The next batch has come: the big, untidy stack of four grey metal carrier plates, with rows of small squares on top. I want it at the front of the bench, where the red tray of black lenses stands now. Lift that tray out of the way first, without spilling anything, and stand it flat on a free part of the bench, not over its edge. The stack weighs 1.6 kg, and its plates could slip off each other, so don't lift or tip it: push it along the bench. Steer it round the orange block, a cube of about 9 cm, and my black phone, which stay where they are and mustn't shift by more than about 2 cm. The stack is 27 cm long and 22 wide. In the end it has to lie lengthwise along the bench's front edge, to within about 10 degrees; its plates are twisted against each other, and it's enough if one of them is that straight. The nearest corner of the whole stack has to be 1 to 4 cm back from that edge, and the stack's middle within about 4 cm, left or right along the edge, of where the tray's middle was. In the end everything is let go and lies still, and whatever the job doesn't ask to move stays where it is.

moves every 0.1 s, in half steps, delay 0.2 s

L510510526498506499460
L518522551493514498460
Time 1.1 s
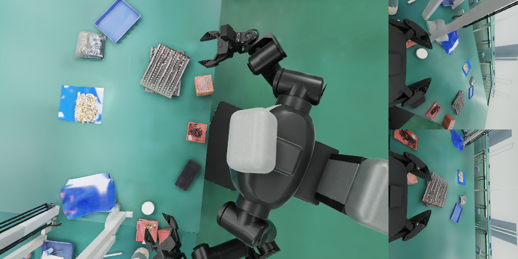C587 R503760349418557506509502600092e609752295 L456762166444557560572499569093e570742153

L536536590489522497460
L544546612486528496460e533464470
L551552631488534493461e522456452
L558556633485536492471
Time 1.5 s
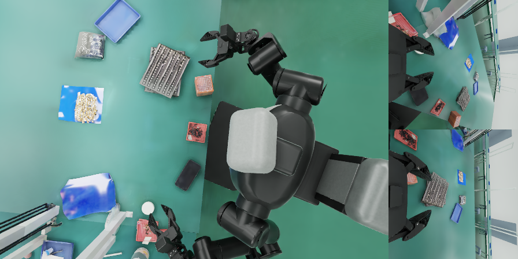C587 R503760349418557506509502600092e609752295 L460767178450562561579503561051e573740153

L557554636486534494485
L557550638488536493495
L557550638488536493500e429500454
L555550636486536496500e402512463
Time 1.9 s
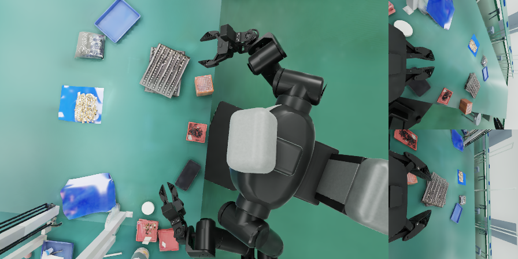C587 R503760349418557506509502600092e609752295 L471779206470571563592505539018e569736144

L557550638486536496500
L555548638486536496500
L555548636486536494500
L554550634486536496500
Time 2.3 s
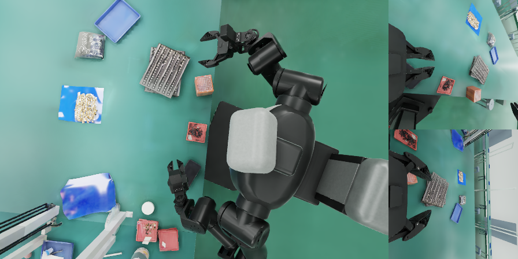C587 R503760349418557506509502600092e609752295 L480790232486579560598504517018e549740141

L549560621486536496500
L543572608486534496500
L528562577489526497500
L520550550491518498500
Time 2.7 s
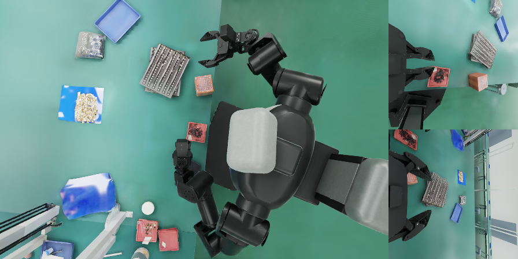C587 R503760349418557506509502600092e609752295 L490802256502585553600501494018e528747152

L508528523496508499500
L505508509
hold
hold
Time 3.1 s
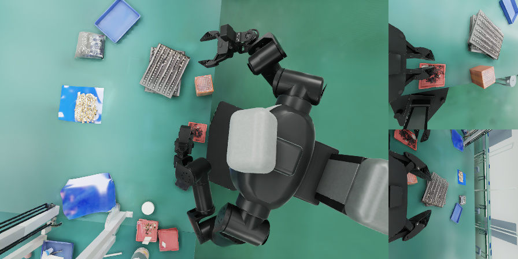C587 R503760349418557506509502600092e609752295 L492809262507587549599500486018e521749160

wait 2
L504520501500504500500
L507538502
L506540498
L503530497
L499522498
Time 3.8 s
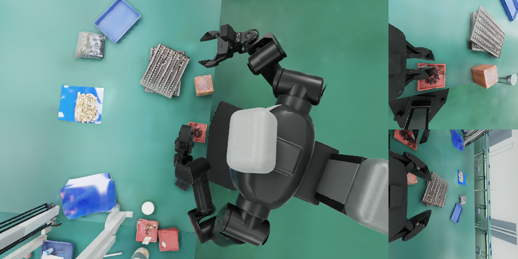C587 R503760349418557506509502600092e609752295 L493814263508587549599500484018e522750160

L499520498
L501516496
L502514491
L503514489
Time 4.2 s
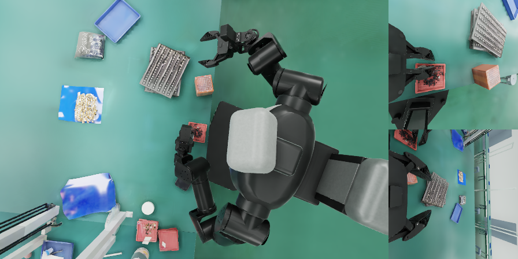C587 R503760349418557506509502600092e609752295 L492815264508586551599501483018e523750160

L503514489
L503514489
L503514489
L503514489
L503514489
L503506489498500499482
L503498489498500499482
L499498490496500501489
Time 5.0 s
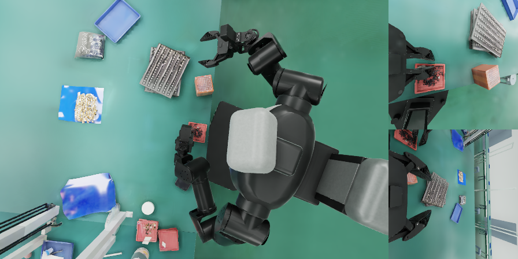C587 R503760349418557506509502600092e609752295 L493815264508586551599501483015e523750160

L498500492
L497486497
L496472495
L486458494
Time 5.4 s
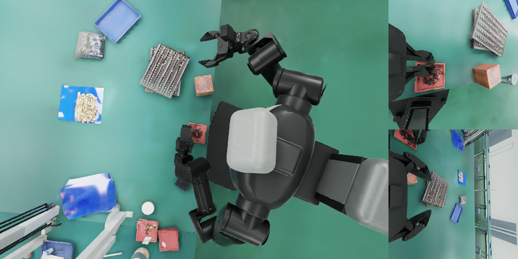C587 R503760349418557506509502600092e609752295 L493815262509587549599499483005e522750160

L478456489
L479472493
L487488497
L497498497
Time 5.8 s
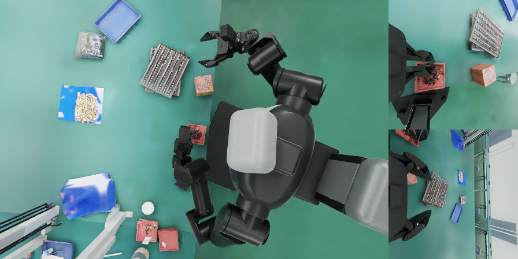C587 R503760349418557506509502600092e609752295 L491808261509587549599500483005e520749159

L497498497
L497500497
hold
hold
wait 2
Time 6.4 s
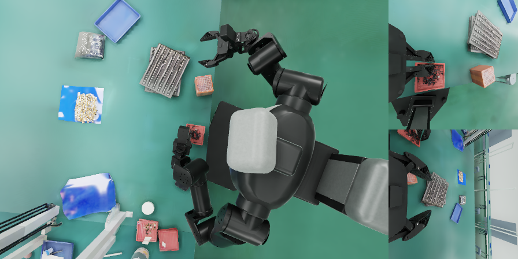C587 R503760349418557506509502600092e609752295 L490807261508587549599500483005e519748159

hold
L477498494500494500496
L455498488500490500496
L421496477500482500496
L398496470500478500496
L376492464500472500496
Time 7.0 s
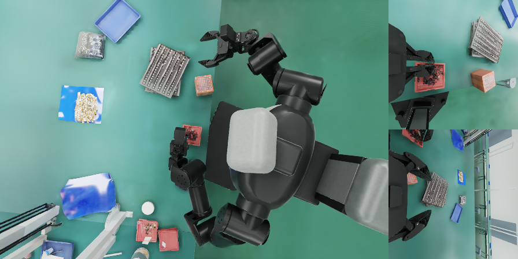C587 R503760349418557506509502600092e609752295 L483807258505587549599500489005e518748159

L369492462502470499496
L366492452502470499496
L368492446500468500496
L376494435500468500496
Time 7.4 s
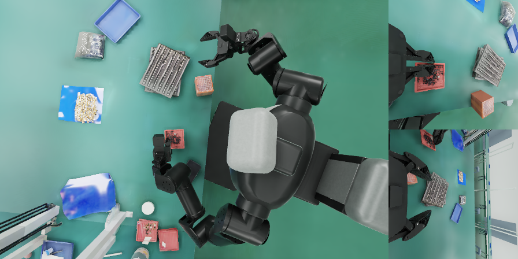C587 R503760349418557506509502600092e609752295 L458806250496587550600500509005e514747160

L381494430502470499496
L387498415500468500496
L391498408501468502496
L400500401501470502496
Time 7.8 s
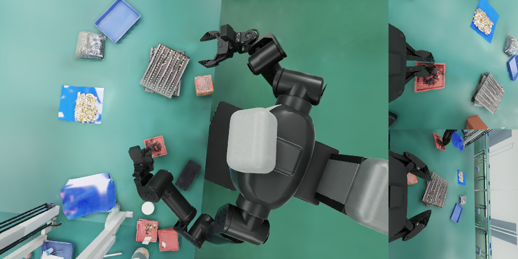C587 R503760349418557506509502600092e609752295 L434806235485587547595500530005e510745161

L404502396500470500496
L409502397500470500496
L412500400500470500496
L433512423502478499496
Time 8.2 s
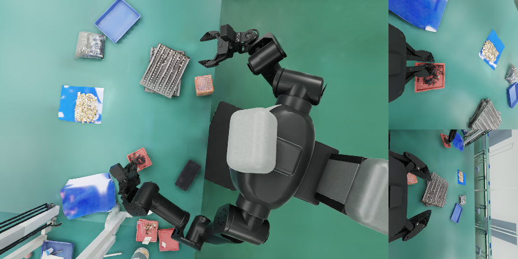C587 R503760349418557506509502600092e609752295 L415806215475587543587500549005e506743160

L450522448502484499496
L478536475499492498496
L493540496
L502534506
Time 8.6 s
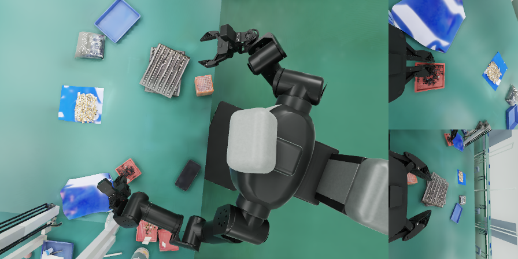C587 R503760349418557506509502600092e609752295 L404810202470587539580501559005e503742161

L504524507
L502510508
L502504506
L502504506
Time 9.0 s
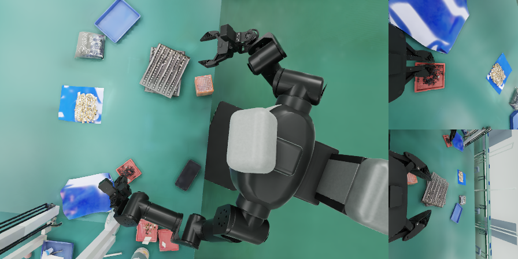C587 R503760349418557506509502600092e609752295 L404815202470587539580501559005e503742162

L502504506
L504504505
L504504505
L504502505
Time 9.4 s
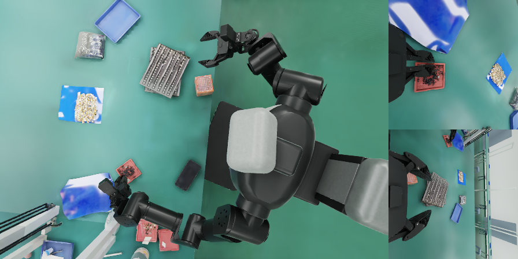C587 R503760349418557506509502600092e609752296 L404815202470587539580501559005e502742162

L502502506
R482518509493504496488 L501500504500500500514
R464538519484508494488 L500498500500500500512
R434556531476512490489 L499484498500500500509
R419572537469516486495 L499472496
R406574541467516486500 L499458490
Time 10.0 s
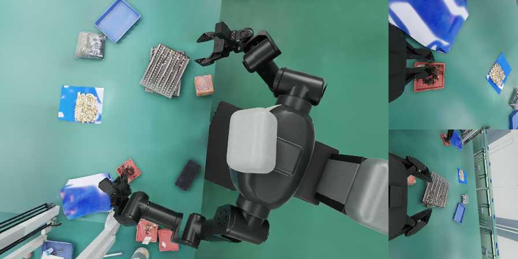C587 R497768352421562505516513598081e599753301 L404814203471587540580500560015e502742162

R404578544465518487500 L502452485
R404580544465518485500 L506436477
R406580541463518486500e374470548 L511424472
R413570537466516489500 L507434473
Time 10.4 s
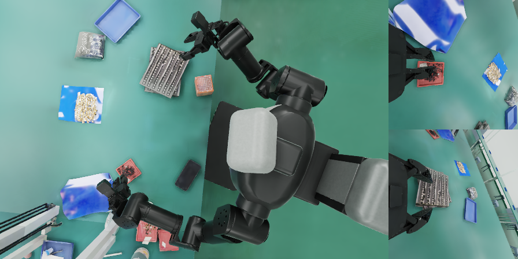C587 R482783360428570499529531591080e579753310 L406807203471587540580499559015e503741160

R425562536470514490500 L504450478
R444542524479510491500 L502474485
R461526515486508494500 L497488490
R479510508493504498500 L498496494
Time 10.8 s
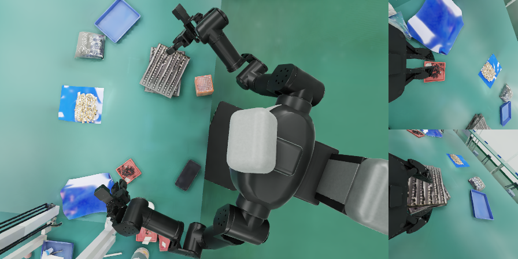C587 R465799368435575490543547577080e557746318 L408795199470587540581500559015e503739154

R492502500 L496496495
L496496495
L498498494
L496498495
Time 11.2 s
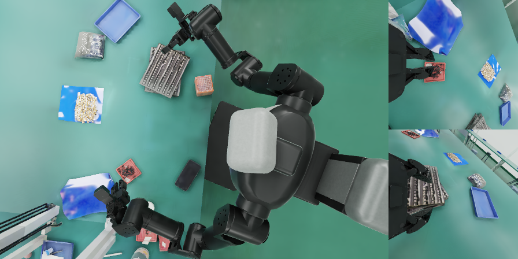C587 R463800369436576489544549575080e552743320 L408795199471587540580500559015e503738154

L497498497
hold
hold
hold
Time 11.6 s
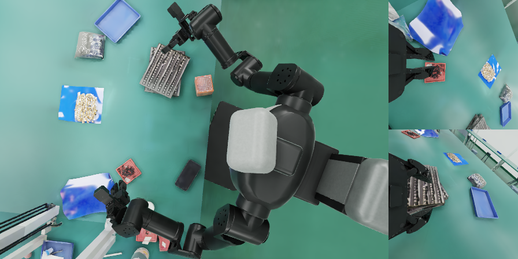C587 R463800369436576489544549575080e552743320 L407795198470587540580500559015e503738154

R499516498 L499500498500500500540
R501534496 L500500500500500500540
R505550495 L500500500500500500540
R507558494 L500500500500500500537
R504546491 L500500500500500500526
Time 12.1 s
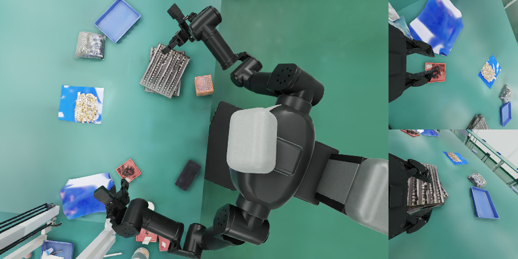C587 R462804369435575489544549575080e553744320 L407795198470587540580500559048e503738154

R502534485e515506500 L500500500500500500516
R497516480e516508498 L500500500500500500506
R503510481
R497502476
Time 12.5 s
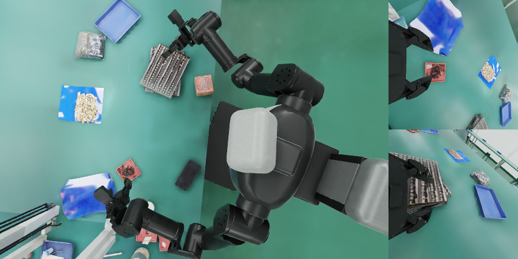C587 R462811367435575489544550575080e554745318 L407795198470587540580500559079e503738154

R493502469
R488502458
R483502449494496502500e509508489
R477500432492492502500e511510487
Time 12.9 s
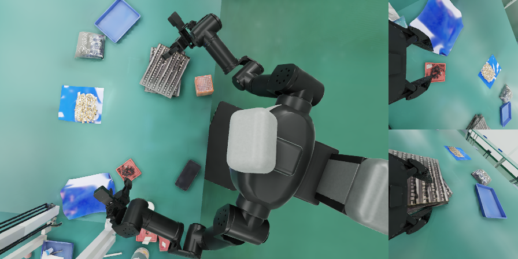C587 R462812366436576492546546576081e555746316 L407795198470587540580500559080e503738154

R475502418494490502500
R469502411494490502500
R467502403492490502500
R467500405492490502500
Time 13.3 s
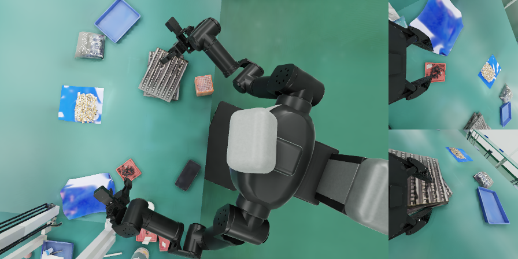C587 R458812357436576491544546577083e555747313 L407795198470587540580500559080e503738154

R468500407492488502500e506506486
R467500405494486502500
R470500409494488502500
R473500410494488502500
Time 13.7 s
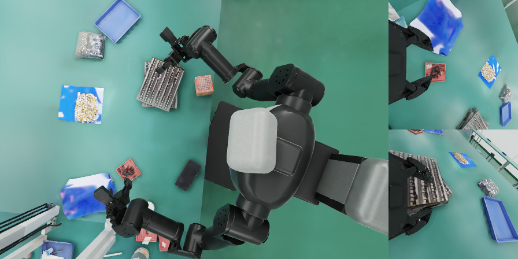C587 R453812346436576488541547578083e555748309 L407795198470587540580500559080e503738154

R471500404492486502500
R473500404494488502500
R477500403494488500500
R480500400492488500500
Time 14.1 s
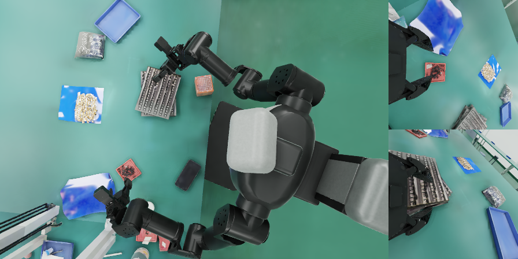C587 R448812334437576486538546580083e556749308 L407795198470587540580500559080e503738154

R480500400492488500507
R483502401494490502500
R485502402494490502500
R488502399494490500500
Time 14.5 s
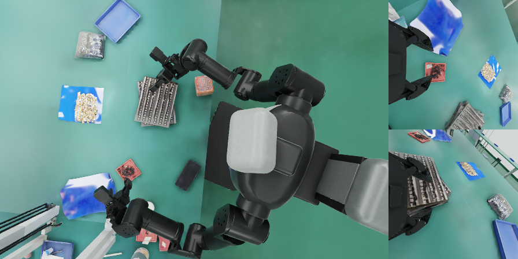C587 R444812323437576484535546581084e556749306 L407795198470587540580500559080e503738154

R490500399494490500500
R492500398492490500500
R493502400494490500500
R493500402494492500500
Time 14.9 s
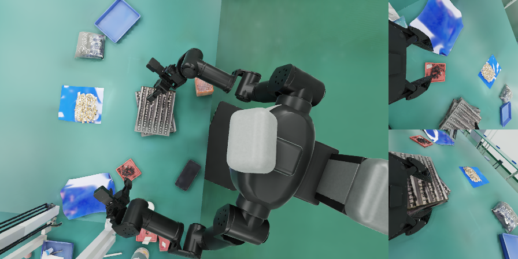C587 R441812309438576482533547582083e557750305 L407795198470587540580500559080e503738154

R497500399494492500500
R500500413494492500500 L506498527503502497500
R502500425494494500500 L511496555505504495500
R505496467494494502500 L520494594509510489500
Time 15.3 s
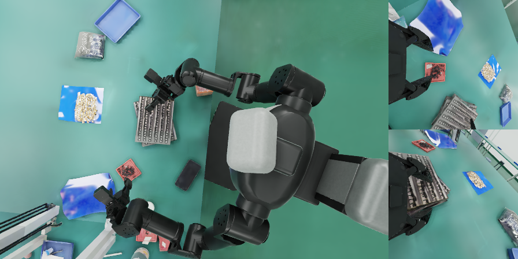C587 R439812298438576481532547582083e558751303 L407795199470587540580500559080e503738155

R508492500494494502500 L525494620511512487500
R508470512496496499500e506494544 L525492632513512486500
R505450517e502492543 L528492637513512486500
R501432533 L528496636513512486500
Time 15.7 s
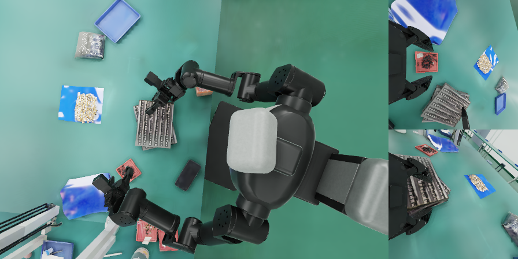C587 R440811295438575477531549581082e559751305 L411794216479586546583491555080e498738162

R503424539 L528500637515514486500
R505416571 L530508635515512486500
R511414592e496476566 L529512633513512486500
R518428617e508470587 L531520633512512484500
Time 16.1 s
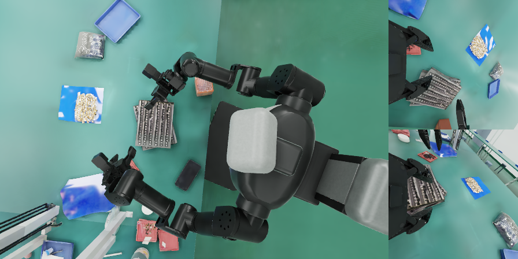C587 R441798300439576476530550582081e558748312 L416794242492583555586478547080e492738176

R527446625 L529524633512512484500
R529460617 L528526621513512486500
R523460604 L526524607511510489500
R517470576e518464565 L519518576507506490500
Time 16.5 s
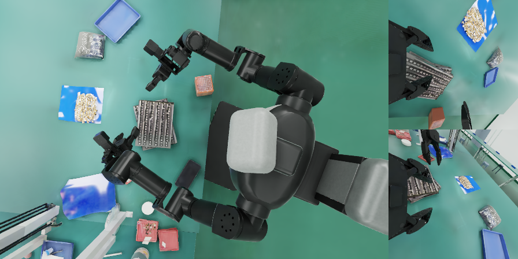C587 R446783324439575477530549582081e559742328 L422798271506577563586464536080e488735194

R511480555e521466559 L516512556504506493500
R511498524 L506504527
R505502505 L506500513
L504500505
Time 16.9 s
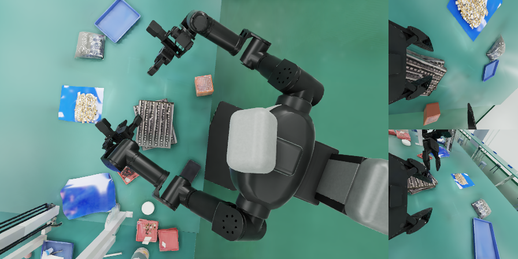C587 R449779336438575477530550581081e561737337 L424801282512575566586459531080e486731203

L503500503
L503500503
L503500503
L503500503
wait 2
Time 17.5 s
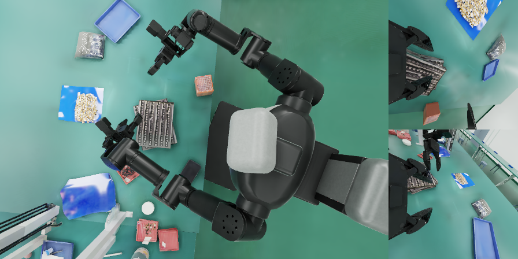C587 R449779336438575477530549582081e561736338 L424801282512575566586459531080e486730204

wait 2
L497500528505492503500
L494500554507484504500
L499498579511480503500
L496498588512476505500
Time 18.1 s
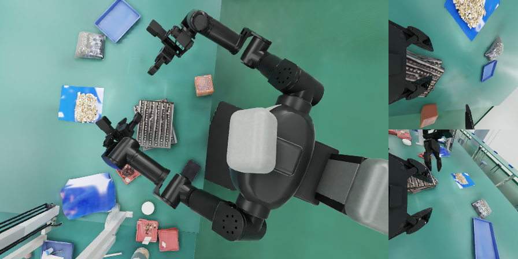C587 R449779336438575477530549582081e561736338 L423801287507573568585460535080e487731207

L500498573511482503500e513506517
L501502548507488502500
L497506518501494502500
hold
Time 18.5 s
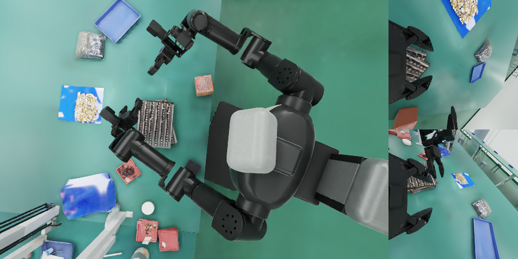C587 R449779336438575477530549582081e561736338 L423801302496569573581460543080e490732212

hold
hold
hold
L504514499
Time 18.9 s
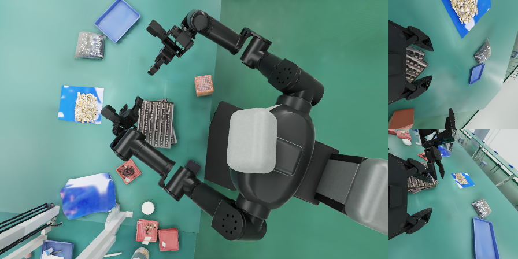C587 R449779336438575477530549582081e561736338 L423801303495568573581460544080e490732212

L508530498
L510544497
L509552495
L512536497
L516520500
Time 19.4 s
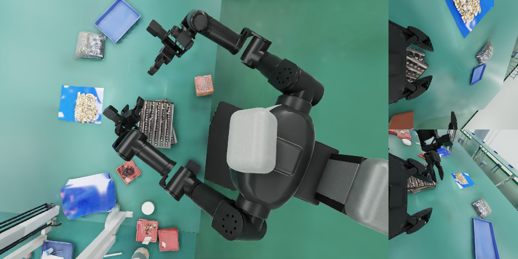C587 R449779336438575477530549582081e561736338 L423807303494568573581460544080e491732212

L521508502e505518474
L525506499e505520467
L520508490
L524506495
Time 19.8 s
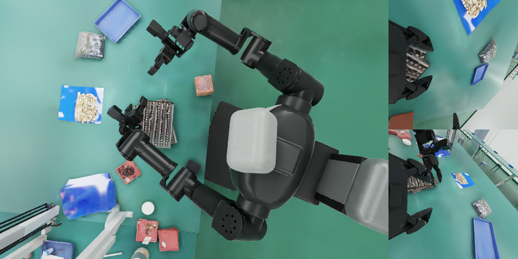C587 R449779336438575477530549582081e561736338 L427810304494568573580459544080e491733211

L532504503499506498500
L540506508501510498500e497504482
L544508508501514498500e493500481
L545510504499516498500
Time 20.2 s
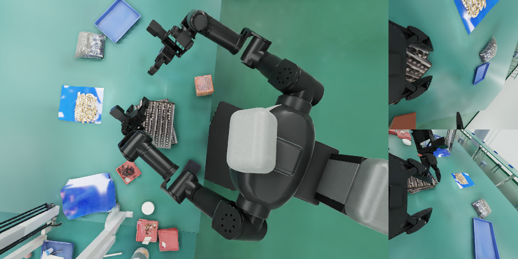C587 R449779336438575477530549582081e561736338 L430809304494568573582461542081e492736207

L545508506499514496500
L548508507498512494500
L518506505498508494500
L487502504499504496500e471466516
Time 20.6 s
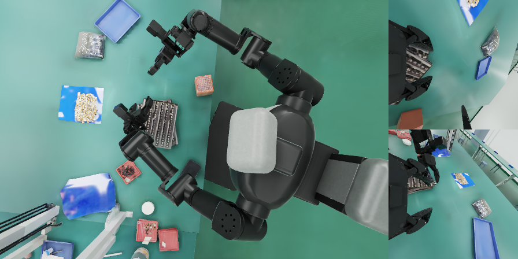C587 R449779336438575477530549582081e561736338 L435809305500568573585462535082e490735205

L476478503e469466507
L472454495
L476444496
L483446499
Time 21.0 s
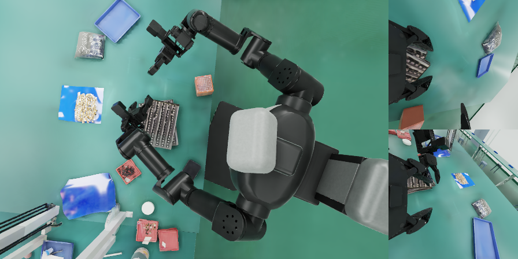C587 R449779336438575477530549582081e561736338 L434807306503568573585460534081e487731207

L489466499
L493486498
L497500497
L497502497
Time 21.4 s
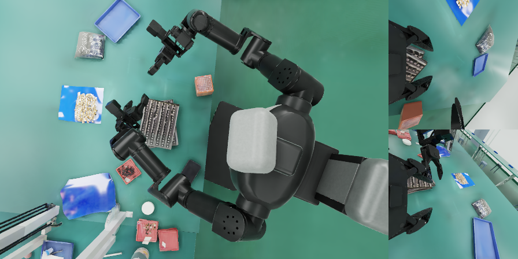C587 R449779336438575477530549582081e561736338 L431798307503568573586461534081e485729205

L497502497
hold
hold
hold
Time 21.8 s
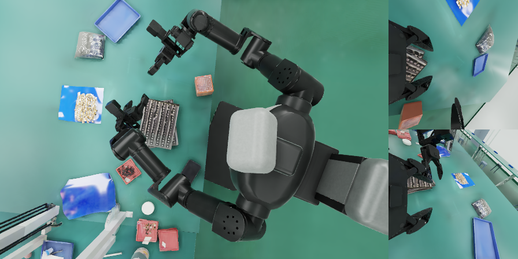C587 R449779336438575477530549582081e561736338 L431798306503568573585460534081e485730203

L502504468497500497500
L505506438495500495500
L506512409490498494500
L511512399488500493500
L508508419490500494500
L505506443495500497500
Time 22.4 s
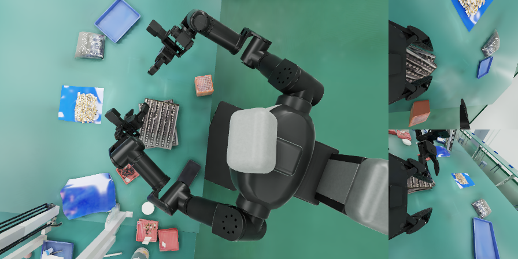C587 R449779336438575477530549582081e561736338 L433800290506573568583459537081e485731195

L505502474
L503502489
hold
hold
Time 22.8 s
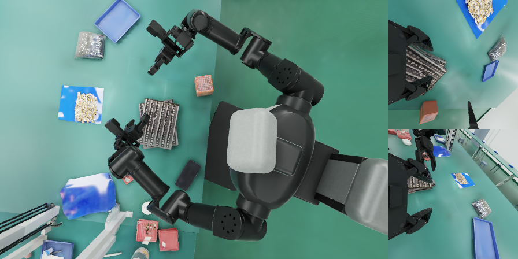C587 R449779336438575477530549582081e561736338 L433801283507574567583459538081e485732189

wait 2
L505518503
L509536502
L513548501
L513550501
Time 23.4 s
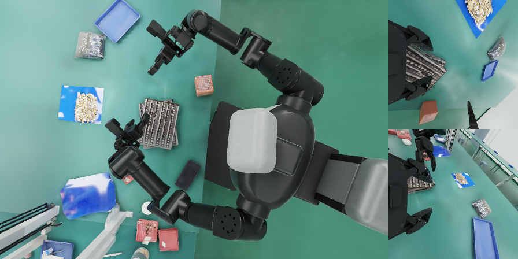C587 R449779336438575477530549582081e561736338 L433802283506574567583459538081e485733189

L517532501
L525518499
L526506503
L523502502
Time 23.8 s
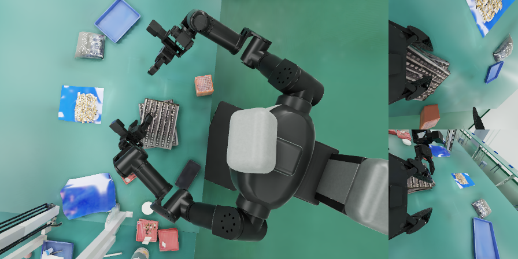C587 R449779336438575477530549582081e561736338 L436810283507574567583459538081e488735189

L523500500
L527500501
L543502507501504498500
L555504512501508496500
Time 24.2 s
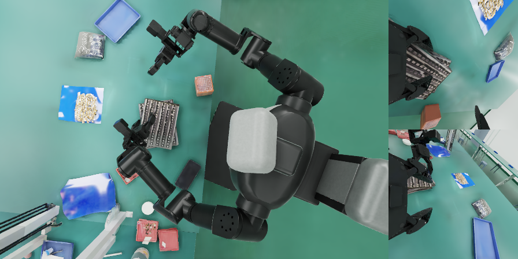C587 R449779336438575477530549582081e561736338 L438810283505574567583460538081e490737187

L567504517500510494500
L573504517500510494500
L579504513502508493500
L579504509502508493500
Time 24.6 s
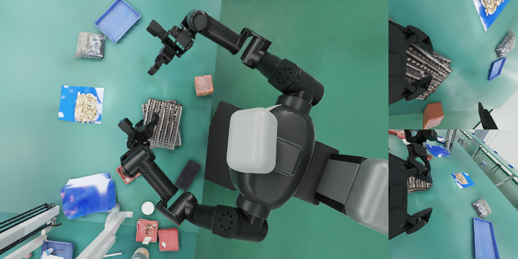C587 R449779336438575477530549582081e561736338 L444810283505575566585462537082e492740185

L576506504500504494500
L575506502500502494500
L576504497502502493500
L577504495502500493500
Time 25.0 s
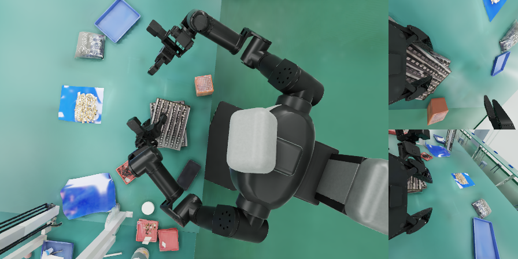C587 R449779336438575477530549582081e561736338 L454810284506575566585462536082e498744182

L576506489500496492500
L575508485500494492500
L573508488502496491500e546518472
L569508487502496491500e540514474
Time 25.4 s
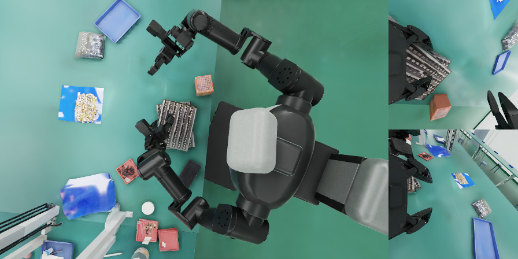C587 R449779336438575477530549582081e561736338 L463809281503575566584462539082e506748178

L554510491500500492500
L538512495500504492500
L533512499498504492500
L533512499498504494500
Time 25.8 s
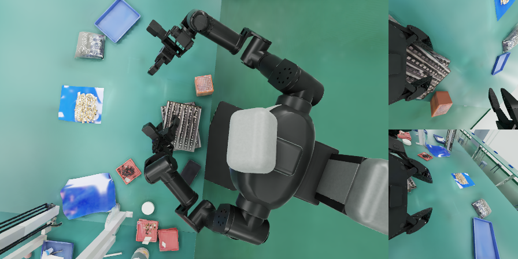C587 R449779336438575477530549582081e561736338 L468809280501574567582461542082e511750174

L531512500498504494500
L531512500498504492500
L531512500498504492500
L531512500498504492500
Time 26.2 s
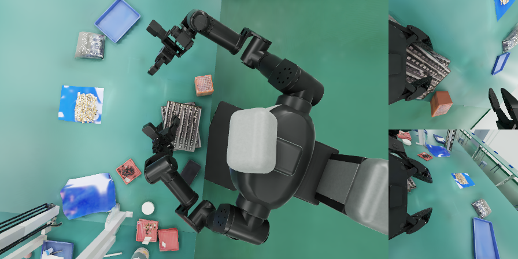C587 R449779336438575477530549582081e561736338 L468809280501574567582461542082e511750174

L508508500500504492500
L485504500500504492500
L479480500
L475452499
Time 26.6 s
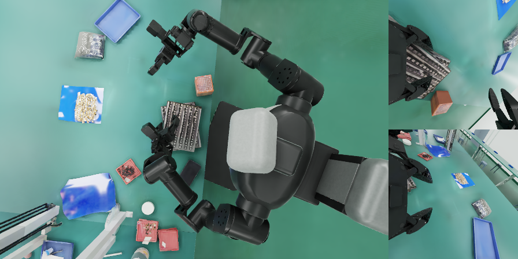C587 R449779336438575477530549582081e561736338 L468809280505574567581458540082e509749175

L477428486
L486416471
L479412439e481480455
L469414413e476472436
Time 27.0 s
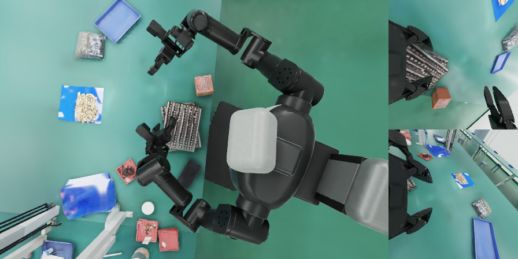C587 R449779336438575477530549582081e561736338 L465798276506574567581457540081e505747173

L459428399497498505500
L464434408
L472454431
L473468447
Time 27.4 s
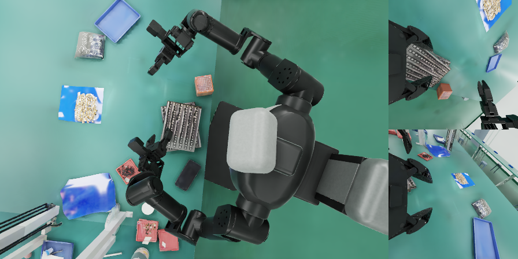C587 R449779336438575477530549582081e561736338 L462782259507574567581457539081e502742164

L490484478
L492494492e496488485
Le497494490
hold
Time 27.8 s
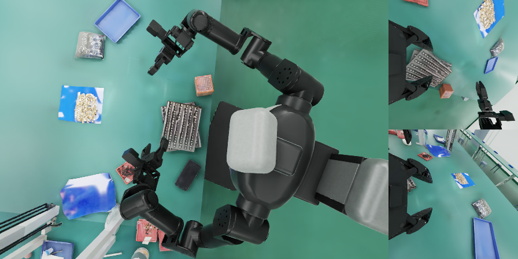C587 R449779336438575477530549582081e561736338 L458778253505574567581458540081e500737157

hold
hold
hold
hold
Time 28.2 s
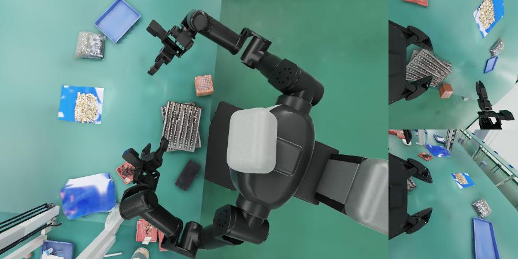C587 R449779336438575477530549582081e561736338 L458778253505574567581458540081e499737156

hold
hold
hold
hold
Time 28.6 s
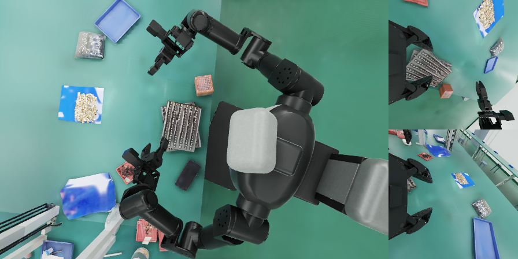C587 R449779336438575477530549582081e561736338 L458778253505574567581458540081e499737156

hold
hold
hold
hold
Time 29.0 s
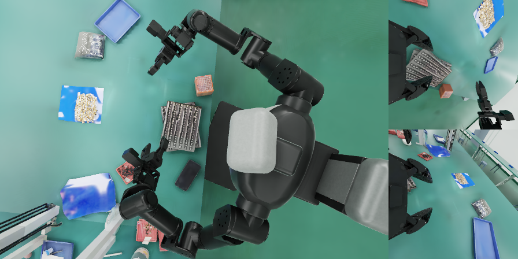C587 R449779336438575477530549582081e561736338 L458778253505574567582458540081e499737156

hold
hold
hold
hold
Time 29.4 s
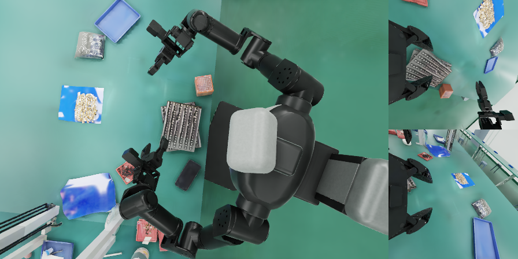C587 R449779336438575477530549582081e561736338 L458778253505574567582458540081e499737156

done
